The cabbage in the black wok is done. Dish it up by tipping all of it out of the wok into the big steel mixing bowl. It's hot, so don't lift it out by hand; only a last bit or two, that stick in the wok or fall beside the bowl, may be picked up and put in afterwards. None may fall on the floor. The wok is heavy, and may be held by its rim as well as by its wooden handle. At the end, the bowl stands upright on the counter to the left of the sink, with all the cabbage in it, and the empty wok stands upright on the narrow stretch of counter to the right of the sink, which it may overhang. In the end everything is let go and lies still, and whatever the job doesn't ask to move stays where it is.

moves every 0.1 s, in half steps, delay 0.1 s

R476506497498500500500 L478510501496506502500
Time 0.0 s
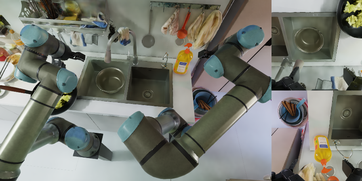C560 R598649388504587548401499510088 L417651390505589546401500511088

R452514496494502502500 L456518500490514501500
R408526489490502501500 L426530500484522503500
R382534488486502501500 L414534500482526503500
R359540485484502501500 L404540499480528505500
R357540485482504503500 L406538499480530505500
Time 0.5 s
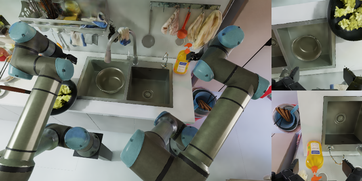C560 R581654386503591542401498511088 L403656389508593535403499525088

R355542484482504503500 L406538499478530505500
R355542484484504503500 L406538499480530503500
R355542486484502503500 L404538501480528503500
R355542486484504503500 L404538501480528503500
R355542486482502503500 L404538499478530505480
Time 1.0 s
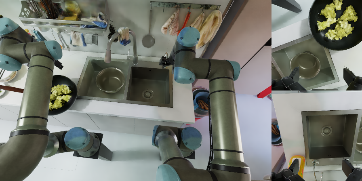C560 R547664383502596529401497514088 L382666389512598517412502547088

R353540484484504501500 L404538499480530505480
R355540484484502501500 L404538499480530505481
R355540484484504501500 L402538499480528505495
R355540484482504503500 L402538499478528505500
R353542484482504503500 L402538499480528505500
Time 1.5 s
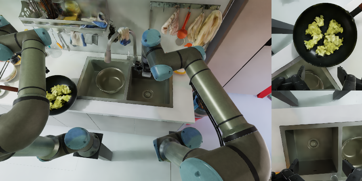C560 R513673379501599516402498517088 L359674389509600498425509565068

R353542484482502503500 L404540499480530505500
R355542484484502503500 L404540499480530503500
R355542486482504503465 L404538499478530503500
R355544486482504503465 L402538499478528505500
R354546488480504503466 L402538499480528505500
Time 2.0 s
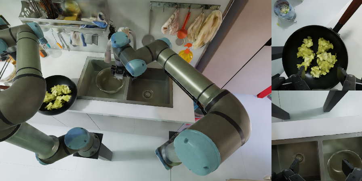C560 R483682376498600503402498520087 L339683389504598481440518578068

R354548488480504503484 L402540501480528505500
R354548492478504503500 L404538499480530503500
R354550494478504505500 L404538499478530505500
R356552497476504505500 L402538499480530505500
R356554499474506505500 L402540501480528505500
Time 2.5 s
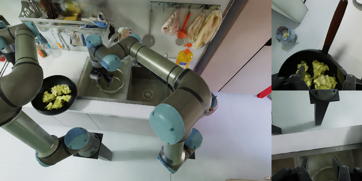C560 R446694374495599485403499523053 L315692389493593464460531586068

R356554501474506503500 L402540501480528503500
R358556503474506505500 L402538501478528505500
R358558503472504505500 L416532500482526503500
R360560505470504504500 L428528498484522503500
R361560507470504504500 L460516500492512502500
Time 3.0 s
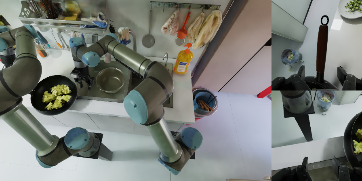C560 R413706375490593464404501528053 L294701389481586452478544587068

R367560509472506505500 L482508501
R393550508476506503500
R420540506482504501500
R462520502490502501500
R484510499
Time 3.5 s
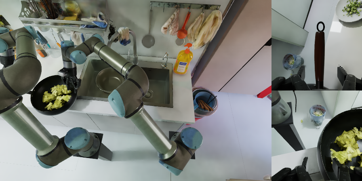C560 R388717377486584448405504531053 L290702389478584451481546587068

hold
R500496502
hold
hold
hold
hold
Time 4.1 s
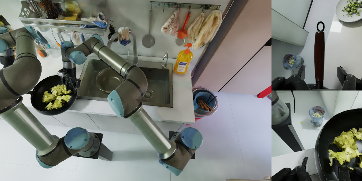C560 R387717376486584447405504531053 L290702389478584451481546587068

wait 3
R497516490 L497516490
R495530480 L491532480
R492554462 L486560463
R489564451 L482572457500502500500
R488562453500502500500 L484568457
R492548462 L486554465
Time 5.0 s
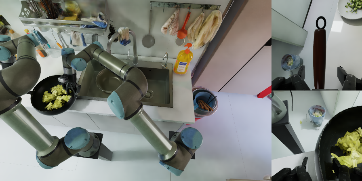C560 R386727370486584447405503531053 L288713383478584451481546587068

R495534472 L489538475
R495530476 L491534480
R497518486500502498460 L495520488500502500460
R498508494500502498460 L498510492500502500460
R500502498500500500460 L500502496500502500460
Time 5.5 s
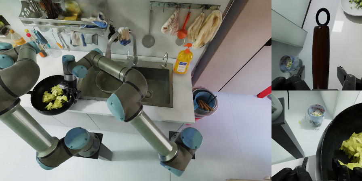C560 R385734365485584447405504532043 L286721378478585451482545587060

R500502498500500500466 L500498498500500500460
R500502498500500500480 L498498498500500500463
R498500500500500500480 L500498498498500500468
R498500500500500500480 L500498498500500500468
L500498498500500500468
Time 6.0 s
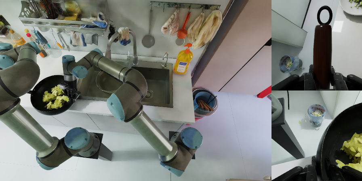C560 R385734364485584447405504532021 L286721378478584451482546587032

hold
hold
hold
R502488500 L504488500
R506476500 L506476498
R512456499 L512458499
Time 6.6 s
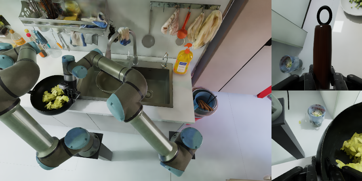C560 R385734364486584447405504532021 L286720377478585451482546587032

R514442501 L514448501
R514444501 L514450501
R510454501 L512460501
R506472502 L506478502
R502484502 L502490502
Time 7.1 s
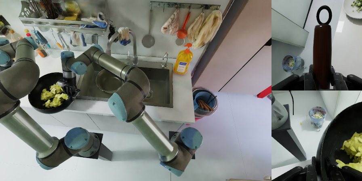C560 R387725364486584447405504532021 L288711377478584451482546587032

R500492502
R500492502
R500494502
R500494502
hold
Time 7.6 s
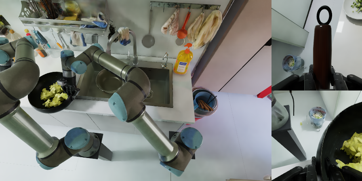C560 R388723364485584447405504532021 L288710377478585451482545587032

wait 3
R520496499 L520498499
R538494496 L538496496
R574492494 L575492490
R594490493 L595490487
R627488491500498500490 L627488483500498500490
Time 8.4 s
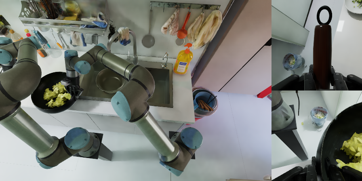C560 R396722363485584447405504532021 L297709376478585451482545587032

R641486489 L639486481
R651486488500496500490 L651488480
R651486488 L651488482500498500490
R651490490 L651490482
R651490490 L653490482500496500490
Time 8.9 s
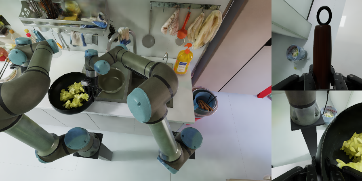C560 R429719361486584447405504530021 L330706372478585451481545587032

R651492490500498500490 L651492482
R651494490 L651492482
R651496490500496500490 L651496482
R651496490 L653496482498498500490
R651498490 L653498482
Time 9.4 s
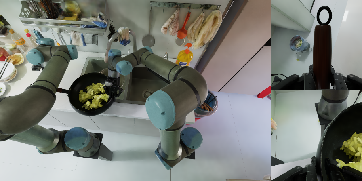C560 R464717359487584447404504529021 L364704368479585451479545587032

R651498488 L653498482500496498490
R651500492500498500490 L653502486
R650502496 L653502490
R652504504500496500490 L654502500
R650504508 L652502504500498500490
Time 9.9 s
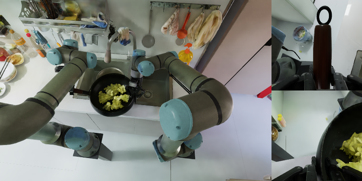C560 R499717358488584447404504528021 L399704365480585451478545586032

R649506514 L654504510
R649506516 L651506514500496500490
R649508520500498500490 L653506516
R649508520 L651506516
R649510516 L653506514502498500490
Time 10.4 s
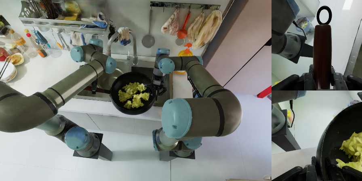C560 R531717361489584448404503527021 L430705367481585450477545586032

R649508514500498500490 L654508512
R650508508 L654508506
R650510504 L654510502
R650512496498498502490 L654510496500498500490
R649514492 L653514492
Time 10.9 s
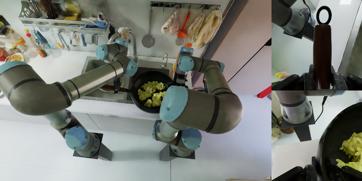C560 R569719365490585449403503525021 L469706369482585451476544586032

R649518488 L653516488
R649522488496498500490 L653520488
R647526488 L651522486498498500490
R647526488 L651526486
R633526487 L637526487
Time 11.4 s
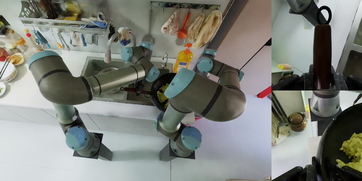C560 R604723363490585448403504524020 L503710367482585450474545586032

R619524488498498502490 L623524488
R585520490 L589518491
R565514491 L569514492498498500490
R528508493 L532508496
R512506497 L516504497
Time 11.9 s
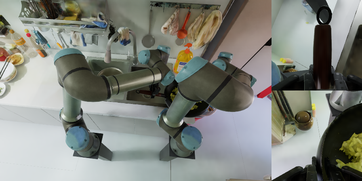C560 R626727361490584447403503523020 L526714365483585450474545585032

R498504498
R498504498
R498504498
R496504498
R498504498
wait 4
R498506498 L500510500
R496514498500500498490 L500520500
R496518498 L498526498502500498490
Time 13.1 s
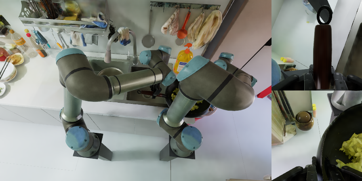C560 R627728361490584447403503523020 L527715364483584449473546585032

R496520500 L498526498
R496520500 L500524500
R496520500500500498490 L500522500500500496490
R498512500 L500516500500500498533
R498506500 L500506500500500498533
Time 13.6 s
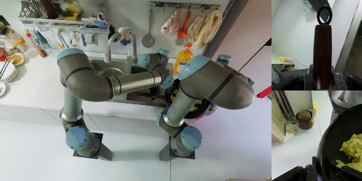C560 R627732361492584447403505523019 L526721364484585450474545585032

L502496502500500500533
L500498502500500500526
L500498502500500500514
hold
hold
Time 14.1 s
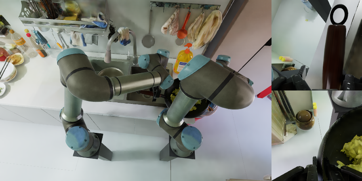C560 R626732361492584447403505523017 L526721364484585450474545585065

hold
R500500500500500500536 L498500504
R500500500500500500536 L500498504
R500500500500500500536 L503480516
R500500500500500500524 L507462526
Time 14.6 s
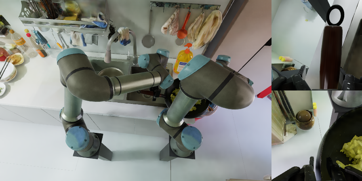C560 R626732361492584447403505523035 L526721365484585450474545585065

R500500500500500500510 L495436560506500500500
L482420581510500501500
L435442591524496499500
L398472583534494498500
L368500575542492498500
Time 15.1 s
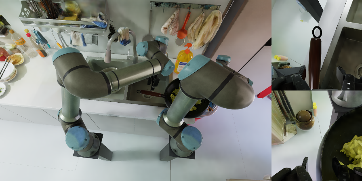C560 R626732361492584447403505523052 L520708380485590458473537589065

L366506573542494500500
L362516565542494500500
L363524559542494500500
L361534549542492500480
L362542543544492500480
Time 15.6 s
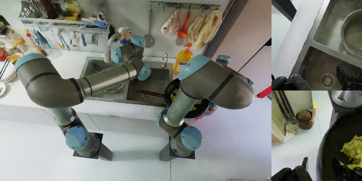C560 R626732361492584447403505523052 L489712395486598489469506595065

L366558537542492498481
L372570533540494498495
L392596532534494500500
L410610533532496502500
L440628531524496501500
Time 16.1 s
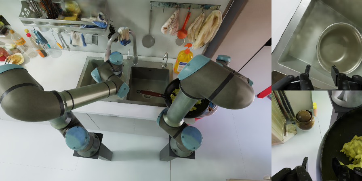C560 R626732361492584447403505523052 L460728404487597520464476590045

L460634528518498499500
L481612521510498499500
L485586515506498500500
L494540508
L496518502
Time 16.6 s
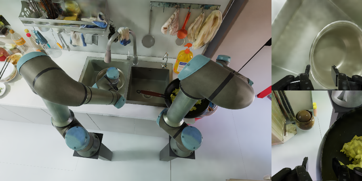C560 R626732361492584447403505523052 L453753409486594531462466586045

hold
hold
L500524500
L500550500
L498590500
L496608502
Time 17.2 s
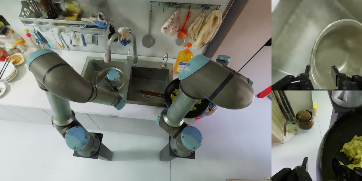C560 R626732361492584447403505523052 L453760410486594531462466586045

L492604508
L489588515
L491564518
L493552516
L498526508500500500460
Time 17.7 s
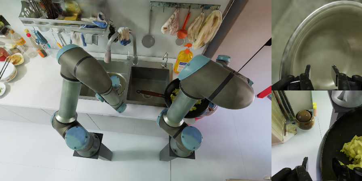C560 R626732361492584447403505523052 L451779412486594531462466586045

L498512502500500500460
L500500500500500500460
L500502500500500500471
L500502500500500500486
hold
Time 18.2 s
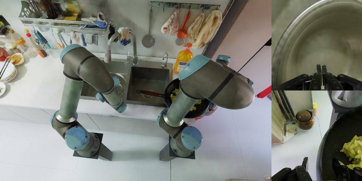C560 R626732361492584447403505523052 L451782413486594531462466586002

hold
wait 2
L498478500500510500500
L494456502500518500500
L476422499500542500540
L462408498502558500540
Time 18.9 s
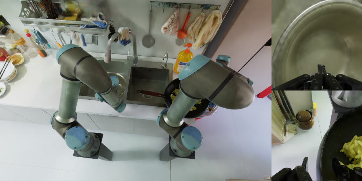C560 R626732361492584447403505523052 L450777413488594532469466589000

L444426495502576498540
L436456493502580498532
L427486488500584500520
L427490486502584500508
L427496486502584500500
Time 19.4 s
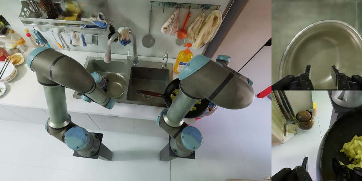C560 R626732361492584447403505523052 L439765412507594534518465592044

L427498484500584500500
L429498486500582500500
L431496488500580500500
L444496491502562498500
L458496494502546498500
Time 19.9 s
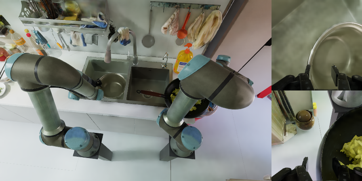C560 R626732361492584447403505523052 L421765409528594521574465557045

L480498497500522500500
L492498500500510500500
hold
hold
hold
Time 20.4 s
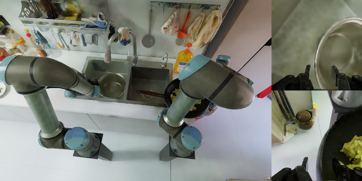C560 R626732361492584447403505523052 L417765408531593517582464545045

hold
L504524500
L506550502
L514576503
L518578507
L520566509
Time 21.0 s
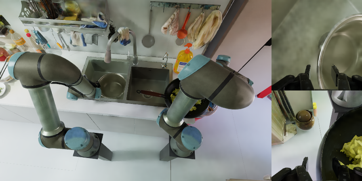C560 R626732361492584447403505523052 L418773409532593517582464545045

L516552509
L510528505500500500460
L504514500500500500460
L502502498500500500460
L500502498498498500470
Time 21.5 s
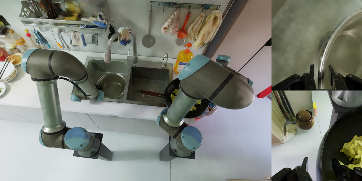C560 R626732361492584447403505523052 L421782410532593518582464545023

L502502498498500500485
L500502498498500500485
L500502498500500502485
hold
L490476501
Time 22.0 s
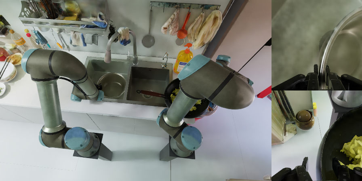C560 R626732361492584447403505523052 L421782410531593517582464545015

L480450503
L472430507
L474430507
L484454505
L494478504
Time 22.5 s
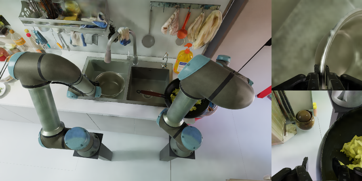C560 R626732361492584447403505523052 L416771411531594517582465546014

hold
hold
L502474502502500496490
L502448502
L502398502504500492490
L502368502504500492490
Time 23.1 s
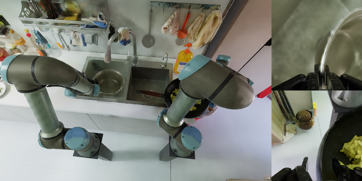C560 R626732361492584447403505523052 L416763411533593518581463545014

L494344500509498488490
L484346493507494490490
L442376469507480490490
L408406451504466494490
L375456431502454496490
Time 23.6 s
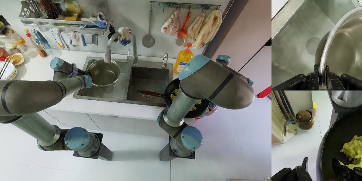C560 R626732361492584447403505523052 L410732408538589525575455549014

L370480427500452500490
L360500423500452500490
L362498425500452500490
L360500425500452500490
L362500425500452500490
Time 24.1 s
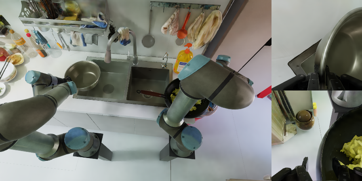C560 R626732361492584447403505523052 L379728391527589538551454573014

L360500425500452500490
L362500425500450500490
L368504427500452500490
L372506429500454500490
L410522451500470500490
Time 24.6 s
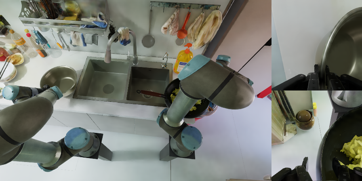C560 R626732361492584447403505523052 L348728374510589545519454587014

L445536471500482500490
L482540491500494500490
L492534494
L500518498500500500532
L500508498500500500532
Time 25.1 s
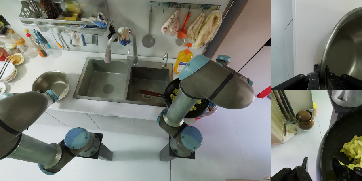C560 R626732361492584447403505523052 L338735369505589546510454588014

L502502498500500500532
L502502498500500500523
L502502498500500500511
hold
hold
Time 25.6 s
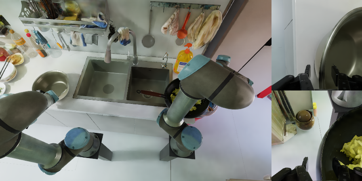C560 R626732361492584447403505523052 L338735369505589546510454588046

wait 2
L499476490
L497452482
L510406468498498502500
L522382463496498502500
L573392478490496503500
L614426498484494505500
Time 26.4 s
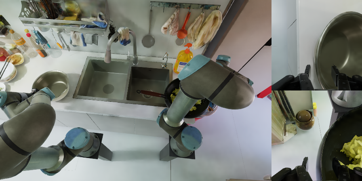C560 R626732361492584447403505523052 L342719363504590544509456589045

L649456514480492505500
L649462516480492507500
L651468518478492505522
L651468518478492507522
L651466518478492505522
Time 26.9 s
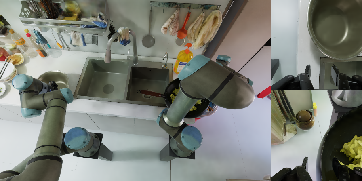C560 R626732361492584447403505523052 L374709365498596529505471596052

L651464520480492507510
L651464520480492505500
L651464520480492507500
L651464520480492505500
L653466518480492507500
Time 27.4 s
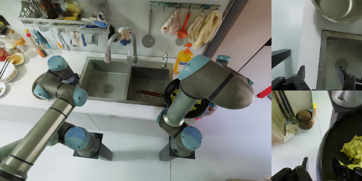C560 R626732361492584447403505523052 L409701370492599512500488599068

L653472518480492505500
L655476516478492505500
L655482516478492505500
L657484514478492507500
L657492514478492507500
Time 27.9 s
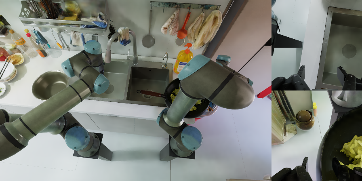C560 R626732361492584447403505523052 L445695373488599494494506600068

L657496514478492507500
L656504512478490507500
L656506512478490507500
L656514510476490505500
L658518510476492505500
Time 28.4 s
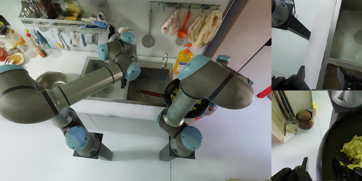C560 R626732361492584447403505523052 L481695376484595475486523596068

L656522510478492505500
L656522510478492507500
L654524510478492507500
L652524508478492507500
L620520506482494505500
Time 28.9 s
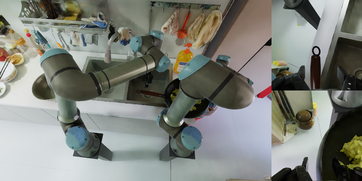C560 R626732361492584447403505523052 L517700379482588457479539589068

L590516505486496503500
L544508502494498502500
L520504501
hold
hold
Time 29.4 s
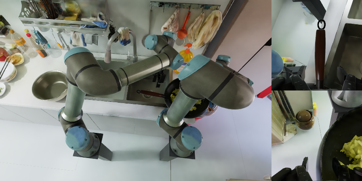C560 R626732361492584447403505523052 L531702380481584450476546586068

hold
L496516492
R500504500500502500500 L493534482
R500504502500504502500 L486560467
R500506502 L484574459500502500500
R502506504500504502500 L484568461
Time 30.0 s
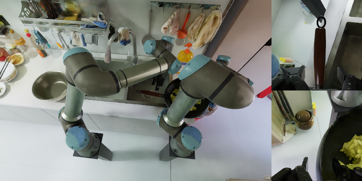C560 R626733361491584447403504524052 L530710376481585450476545586068

R502506502 L488554467
R502506504498504502500 L491538478
R502504504 L491534480
R502502502500504502460 L495518490500502500460
R500500500500502500460 L498508494500502500460
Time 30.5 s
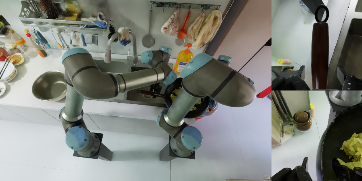C560 R626734362488584446404503526052 L527721370481585450477545586068

R500500500500502500460 L500500500500502500460
R500500500500500500467 L500500500500500500460
R500500502502500500480 L500500500500500500463
R500500502502500500480 L500500498498500500468
R500500502500500500480 L500500500498500500468
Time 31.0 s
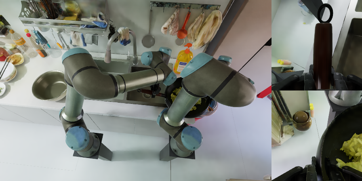C560 R627734361488584447404503527021 L527722369480585451477545586032

L500500500498500500468
hold
R496488500 L498490500
R494476500 L494478500
R490456501 L490458501
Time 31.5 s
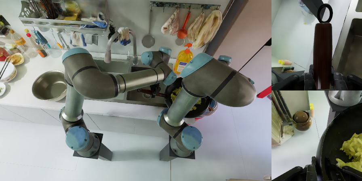C560 R626733362488584446404503527021 L527721369480584450477546586032

R486448503 L488444503
R488450503 L488446503
R490460501 L490456501
R494478500 L496476502
R498490502 L498488502
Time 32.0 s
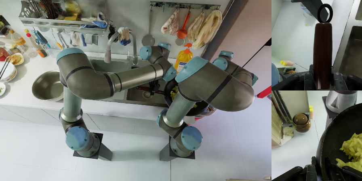C560 R624724362488583446404503527021 L524711369480584450477546586032

L500496502
hold
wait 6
R482496501 L482496501
R462490504 L464490504502500500490
R426482506504500498490 L426482506
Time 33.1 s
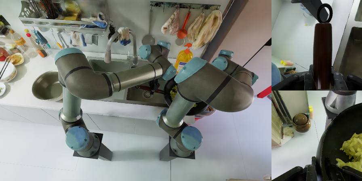C560 R622723362488583446404503527021 L522710370481584450477546586032

R404476507 L404478507504500500490
R371472509506500500490 L373472507504500500490
R359470511504502500490 L361470509506500500490
R349470508506502500490 L349468510506500500490
R349470508506502500490 L349470508506502500490
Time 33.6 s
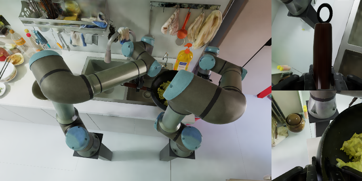C560 R596717365488585449404503527020 L497704372481586453478543588032

R347472506508500500490 L349474508506502500490
R347476506508500500490 L349476506506502500490
R348478498508502500490 L350478500508500500490
R346480492508502500490 L348478496508502500490
R347480484508504500490 L348480490508502500490
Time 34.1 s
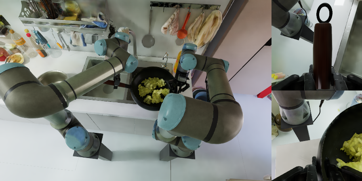C560 R562711366488588454404501528019 L462697373480589458479538590032

R347482480508502500490 L349482486508502500490
R349484478510504501490 L351484482508502500490
R349484478510502501490 L351484482508504500490
R349484480512504501490 L349486482508504500490
R349484482512502501490 L349486482510504501490
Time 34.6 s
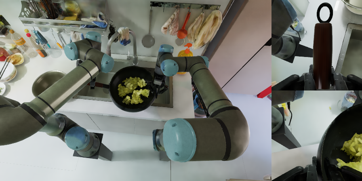C560 R527707361487591461405499530018 L427693370479591465481531593032

R349486486512504501490 L349486486512502501490
R346486490512504501490 L348486492512502501490
R346486502514504501490 L348486502514502501490
R347486510516502499490 L347488508514502501490
R349488522522502499490 L347488516520502499490
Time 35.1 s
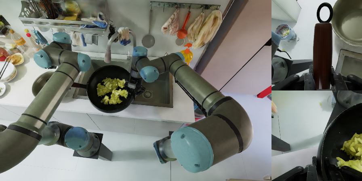C560 R491704359486594470406496533018 L392689369479594475483522596032

R348490528524502499490 L349488520522502499490
R350492538530502500490 L350488528528502499490
R352492542532502498490 L350490530530502500490
R353492548538502498490 L352492534536502498490
R355492553538502498490 L354494536536502498490
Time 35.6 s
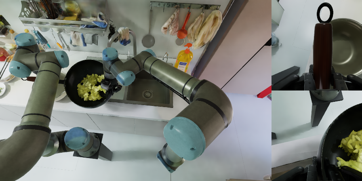C560 R457702366487599492406490533017 L358685374479598496485501599032

R357490557538502500490 L354494538536502498490
R357488559536502500490 L356494541536502498490
R358486565536502498490 L357494547534500498490
R360488571536502498490 L359494551534500498490
R366488579534500498490 L365494561532500498490
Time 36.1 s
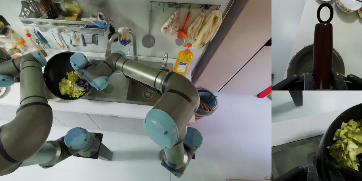C560 R424700379489597521406483530017 L325683384481595525486472595032

R369486585532500500490 L368496567532502498490
R377484596532500498490 L376496580530500498490
R381484598532500500490 L379496584530500498490
R393484597530500500490 L392498582526500497490
R403486591526500499490 L400498579524500497490
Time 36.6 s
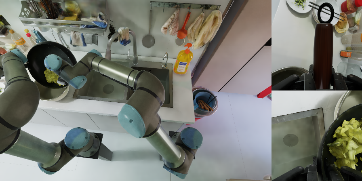C560 R395697400490589544406477525017 L296681401483586548486450585032

R422488578520500497490 L420500568520500499490
R434490569518500499490 L433502561518500499490
R453492550514500499490 L452502544514500499490
R464492538512500501490 L462502534510500499490
R481494521 L481504517
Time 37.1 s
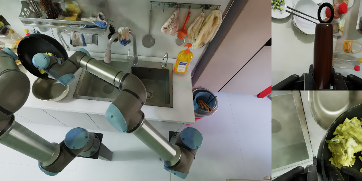C560 R379696415491582557406475522017 L280680414484578560485438577032

R491496510 L491504510
R500496502 L498504502
R500496500 L498504502
R500496500 L500506502
R500494500 L500504502
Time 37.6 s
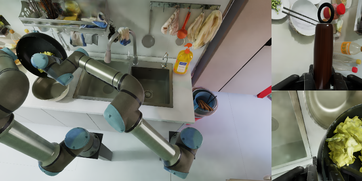C560 R377696417491581558406474521017 L278680416484577561485437576032

R500494502 L500502500
R500494502
R500494502
R500496500
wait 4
R500498502504498500490 L498504492504498498490
R498500504510496499490 L499506484510496499490
R498502508520492499490 L498508468520492499490
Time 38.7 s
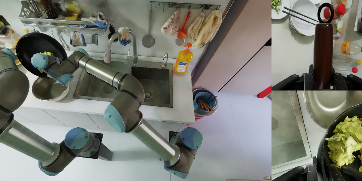C560 R377695417491580560406474520017 L278681415484577562484436575032

R495504510526488499490 L498508458526488499490
R493504510534486500490 L499508446534486500490
R494502508538484498490 L499510442540486500490
R492502504538486500490 L501510444540486502490
R492508502534488500490 L501512450536488502490
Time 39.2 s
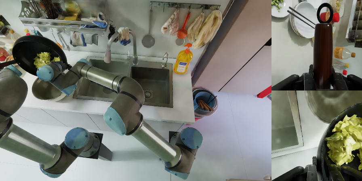C560 R376694419484563576404471504018 L277684405477560577478420556032

R492512500528492501490 L500512460530490502490
R492512498526492499490 L500510464526494501490
R494512496524494501490 L500508470524496501490
R492512494524494499490 L500508470524496501490
R494512492524496501490 L500510470526494503490
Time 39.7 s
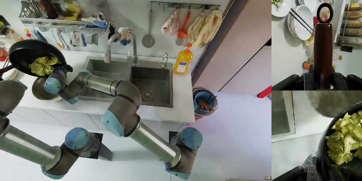C560 R375694419478543588405470491018 L277687396471540587476409534032

R494512492524496499490 L502510470526494503490
R496510492524496501490 L502508470526496503490
R496508492522494501490 L502508470524496503490
R497510490522494501490 L504508468524496503490
R497510488524496501490 L504510468524496503490
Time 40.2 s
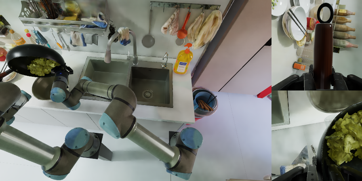C560 R374693417474525593406471481018 L277689389467521592478404514032

R499508486524496501490 L504510468524496503490
R499510486524496501490 L506508470526496503490
R499508484524496503490 L506506470526496503490
R499508484524496503490 L504508470526496503490
R501510480524496501490 L505508472524498505490
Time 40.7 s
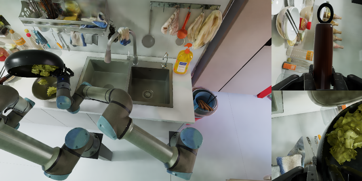C560 R374692414471505595408472473018 L279691382463502593480402494032

R501508480522496501490 L505508472524498505490
R501508478524498503490 L506506470524498505490
R501508478524498503490 L506506470524498503490
R501510478522498501490 L503506474522498503490
R501510480518498501490 L503506478520498503490
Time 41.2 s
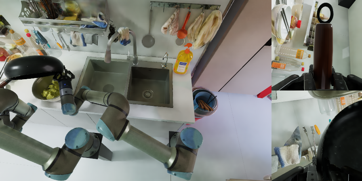C560 R375691409469485594409475466018 L280693375462483591484404475032

R499512484512500501490 L501504484516498503490
R499512488510500501490 L501502488512500503490
R498514494 L498500494
R498514498
R496514500
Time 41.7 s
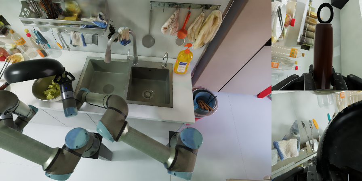C560 R376690406470476592410476464018 L281694372462473589485407466032

R496514502
R496514502
R498510500
R498506500
R498504500
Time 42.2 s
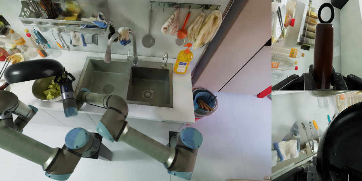C560 R376691407469476592410477464018 L281694372462473589486407466032

hold
hold
hold
R502500502490500497490 L502494504492500500490
R502500504482502495490 L501488510482502497490
R508492506468504494490 L505476518466504494490
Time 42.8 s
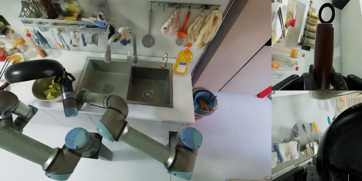C560 R375693407469480593409477465018 L281694372462476589485406469032

R510486509458504494490 L505468522458504494490
R514486507444506493490 L509460528446506493490
R516484505438508493490 L508456532438506493490
R520486497436510493490 L510456535434508491490
R522490493436508493490 L512462533434508493490
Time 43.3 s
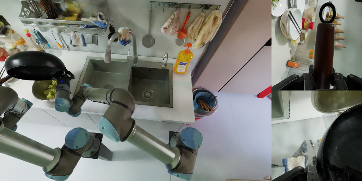C560 R377693408473520594406472479018 L281687378465516593478403508032

R529498481436510495490 L518474531434510493490
R535504476434510495490 L525480527434512495490
R570506462434514497490 L559486527434512497490
R600508455434514497490 L589488527434514497490
R633506449440516499490 L623490520438514499490
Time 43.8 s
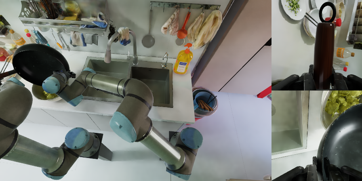C560 R387696402482567572404473502017 L289683385475563573475423558033

R641502449444512501490 L633490515442512499490
R649502450446508501490 L644494499446508501490
R647500452446504501490 L643498489446504501490
R643504445450502501490 L640504471448502501490
R641506439452502501490 L638508463450500501490
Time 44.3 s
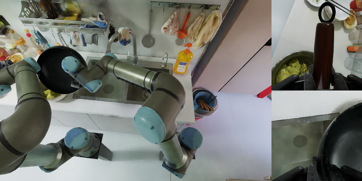C560 R419699390487593535404479520017 L320682386480590539480458588033

R638508431456502500490 L637512453454500500490
R638508429458502500490 L635516449458500500490
R638512429462500500490 L635518447460500500490
R638514431464500502490 L635520447462500502490
R639514437468500500490 L637522451466500502490
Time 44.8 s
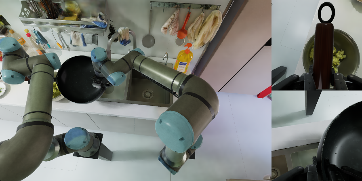C560 R451702373487599500404488527017 L352685375480598505480491598033

R641514439470500500490 L639524455468500500490
R645514453474500501490 L642524465472500501490
R648516462474500501490 L646524474474500501490
R651516480478500501490 L649524486478500501490
R653516488478500499490 L651524494478500501490
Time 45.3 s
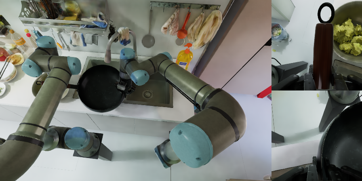C560 R484706361487596477404494528018 L385690367479596482480514597033

R652516500482500499490 L652524504478500501490
R654516506482500499490 L652524510478500499490
R654516512484500501490 L651524514480498499490
R651518514484498501490 L651524516482498499490
R651518516484498499490 L651524516486498501490
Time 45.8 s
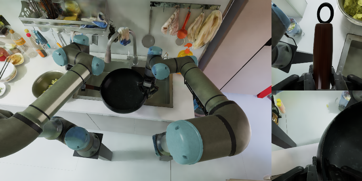C560 R519710362487592462404498529018 L420696369480592466479530593032

R653520518486498499490 L651524516486498499490
R653520516488498499490 L651526514488498499490
R653522514490498499490 L652526512488498499490
R652522508492498500490 L652526504492498502490
R652524504492498500490 L652526500494498500490
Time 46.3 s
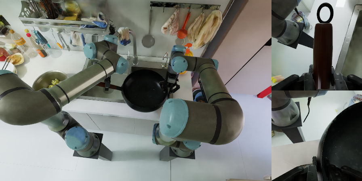C560 R554715365488588453404501527018 L455701372480588456477539589032

R652524498 L653526492
R652526496 L653526490496498500490
R655526492498498500490 L653526486
R653526494 L653526484498496500490
R653524492498496500490 L651526482
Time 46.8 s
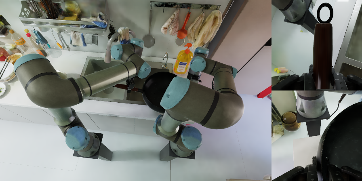C560 R589721365488586450403502526018 L490707370481587454476542588032

R653524492498496498490 L651526482498496500490
R639522491 L637524481
R625520490498496500490 L623522482
R591514493 L591516487500498500490
R568510494 L569514490
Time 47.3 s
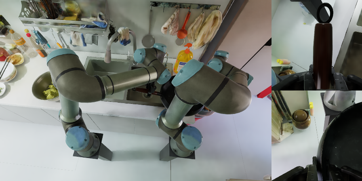C560 R621726364490586449403502523018 L521713367482586453474542587032

R532504498 L532506494
R516502499 L514504497
R502500500
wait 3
R500506498502500496490 L498514496502500498490
R498514496504500494490 L496530494504500496490
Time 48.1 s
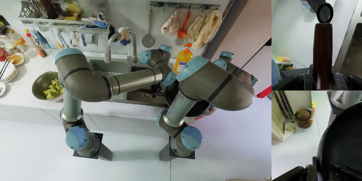C560 R627727363490586449403502522018 L527714366483586453473542587032

R494520494506500494490 L492538492504500494490
R494518494506500494490 L492538494504500494490
R496510496504500496531 L496522496504500496533
R500504498502500498531 L498508500502500498533
R500500500500500500531 L500496502502500500533
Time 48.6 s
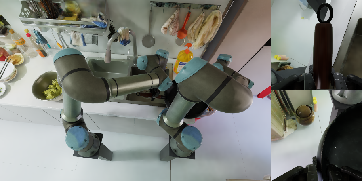C560 R626730362494588452403505523018 L526721364486588455475541588032

R500500500500500500520 L498498502500500500527
R500500500500500500507 L498498500500500500514
hold
hold
hold
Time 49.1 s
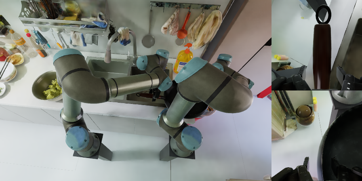C560 R626730362494588453403505523049 L526721364486588455475540588065

R500482508 L501482510
R501464518 L505466518
R504442532 L505432528504500498500
R506434536 L498416530506498498500
R506428540 L473404513516496497500
R504428538 L452410492522496495500
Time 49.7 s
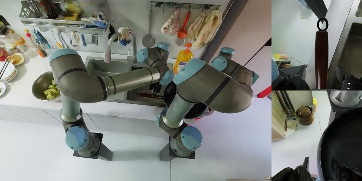C560 R627722367493588452403505523049 L526711368486589457475539589065

R504438534 L435416473528496493500
R502446530 L436424469528496491500
R501470518 L447442473524496493500
R500488508 L459456478518496495500
L481478489508498498500
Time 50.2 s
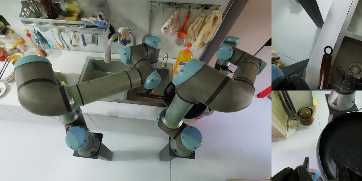C560 R628708374494588453403505523049 L513691364493597476473521594065

L492490496
hold
hold
hold
hold
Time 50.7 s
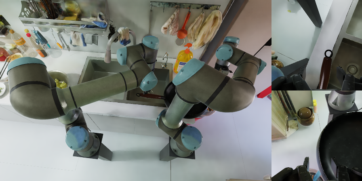C560 R628708374494588452403505523049 L511689363493597479473519594065

hold
hold
hold
hold
hold
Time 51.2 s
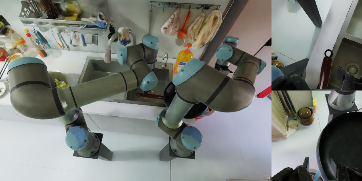C560 R628708374494588452403505523049 L511689363493597478473519594065

hold
hold
hold
hold
hold
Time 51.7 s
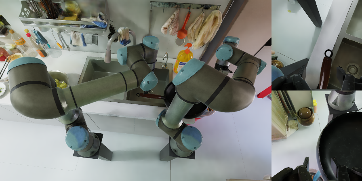C560 R628708374494588452403505523049 L511689363493597478473519594065

done
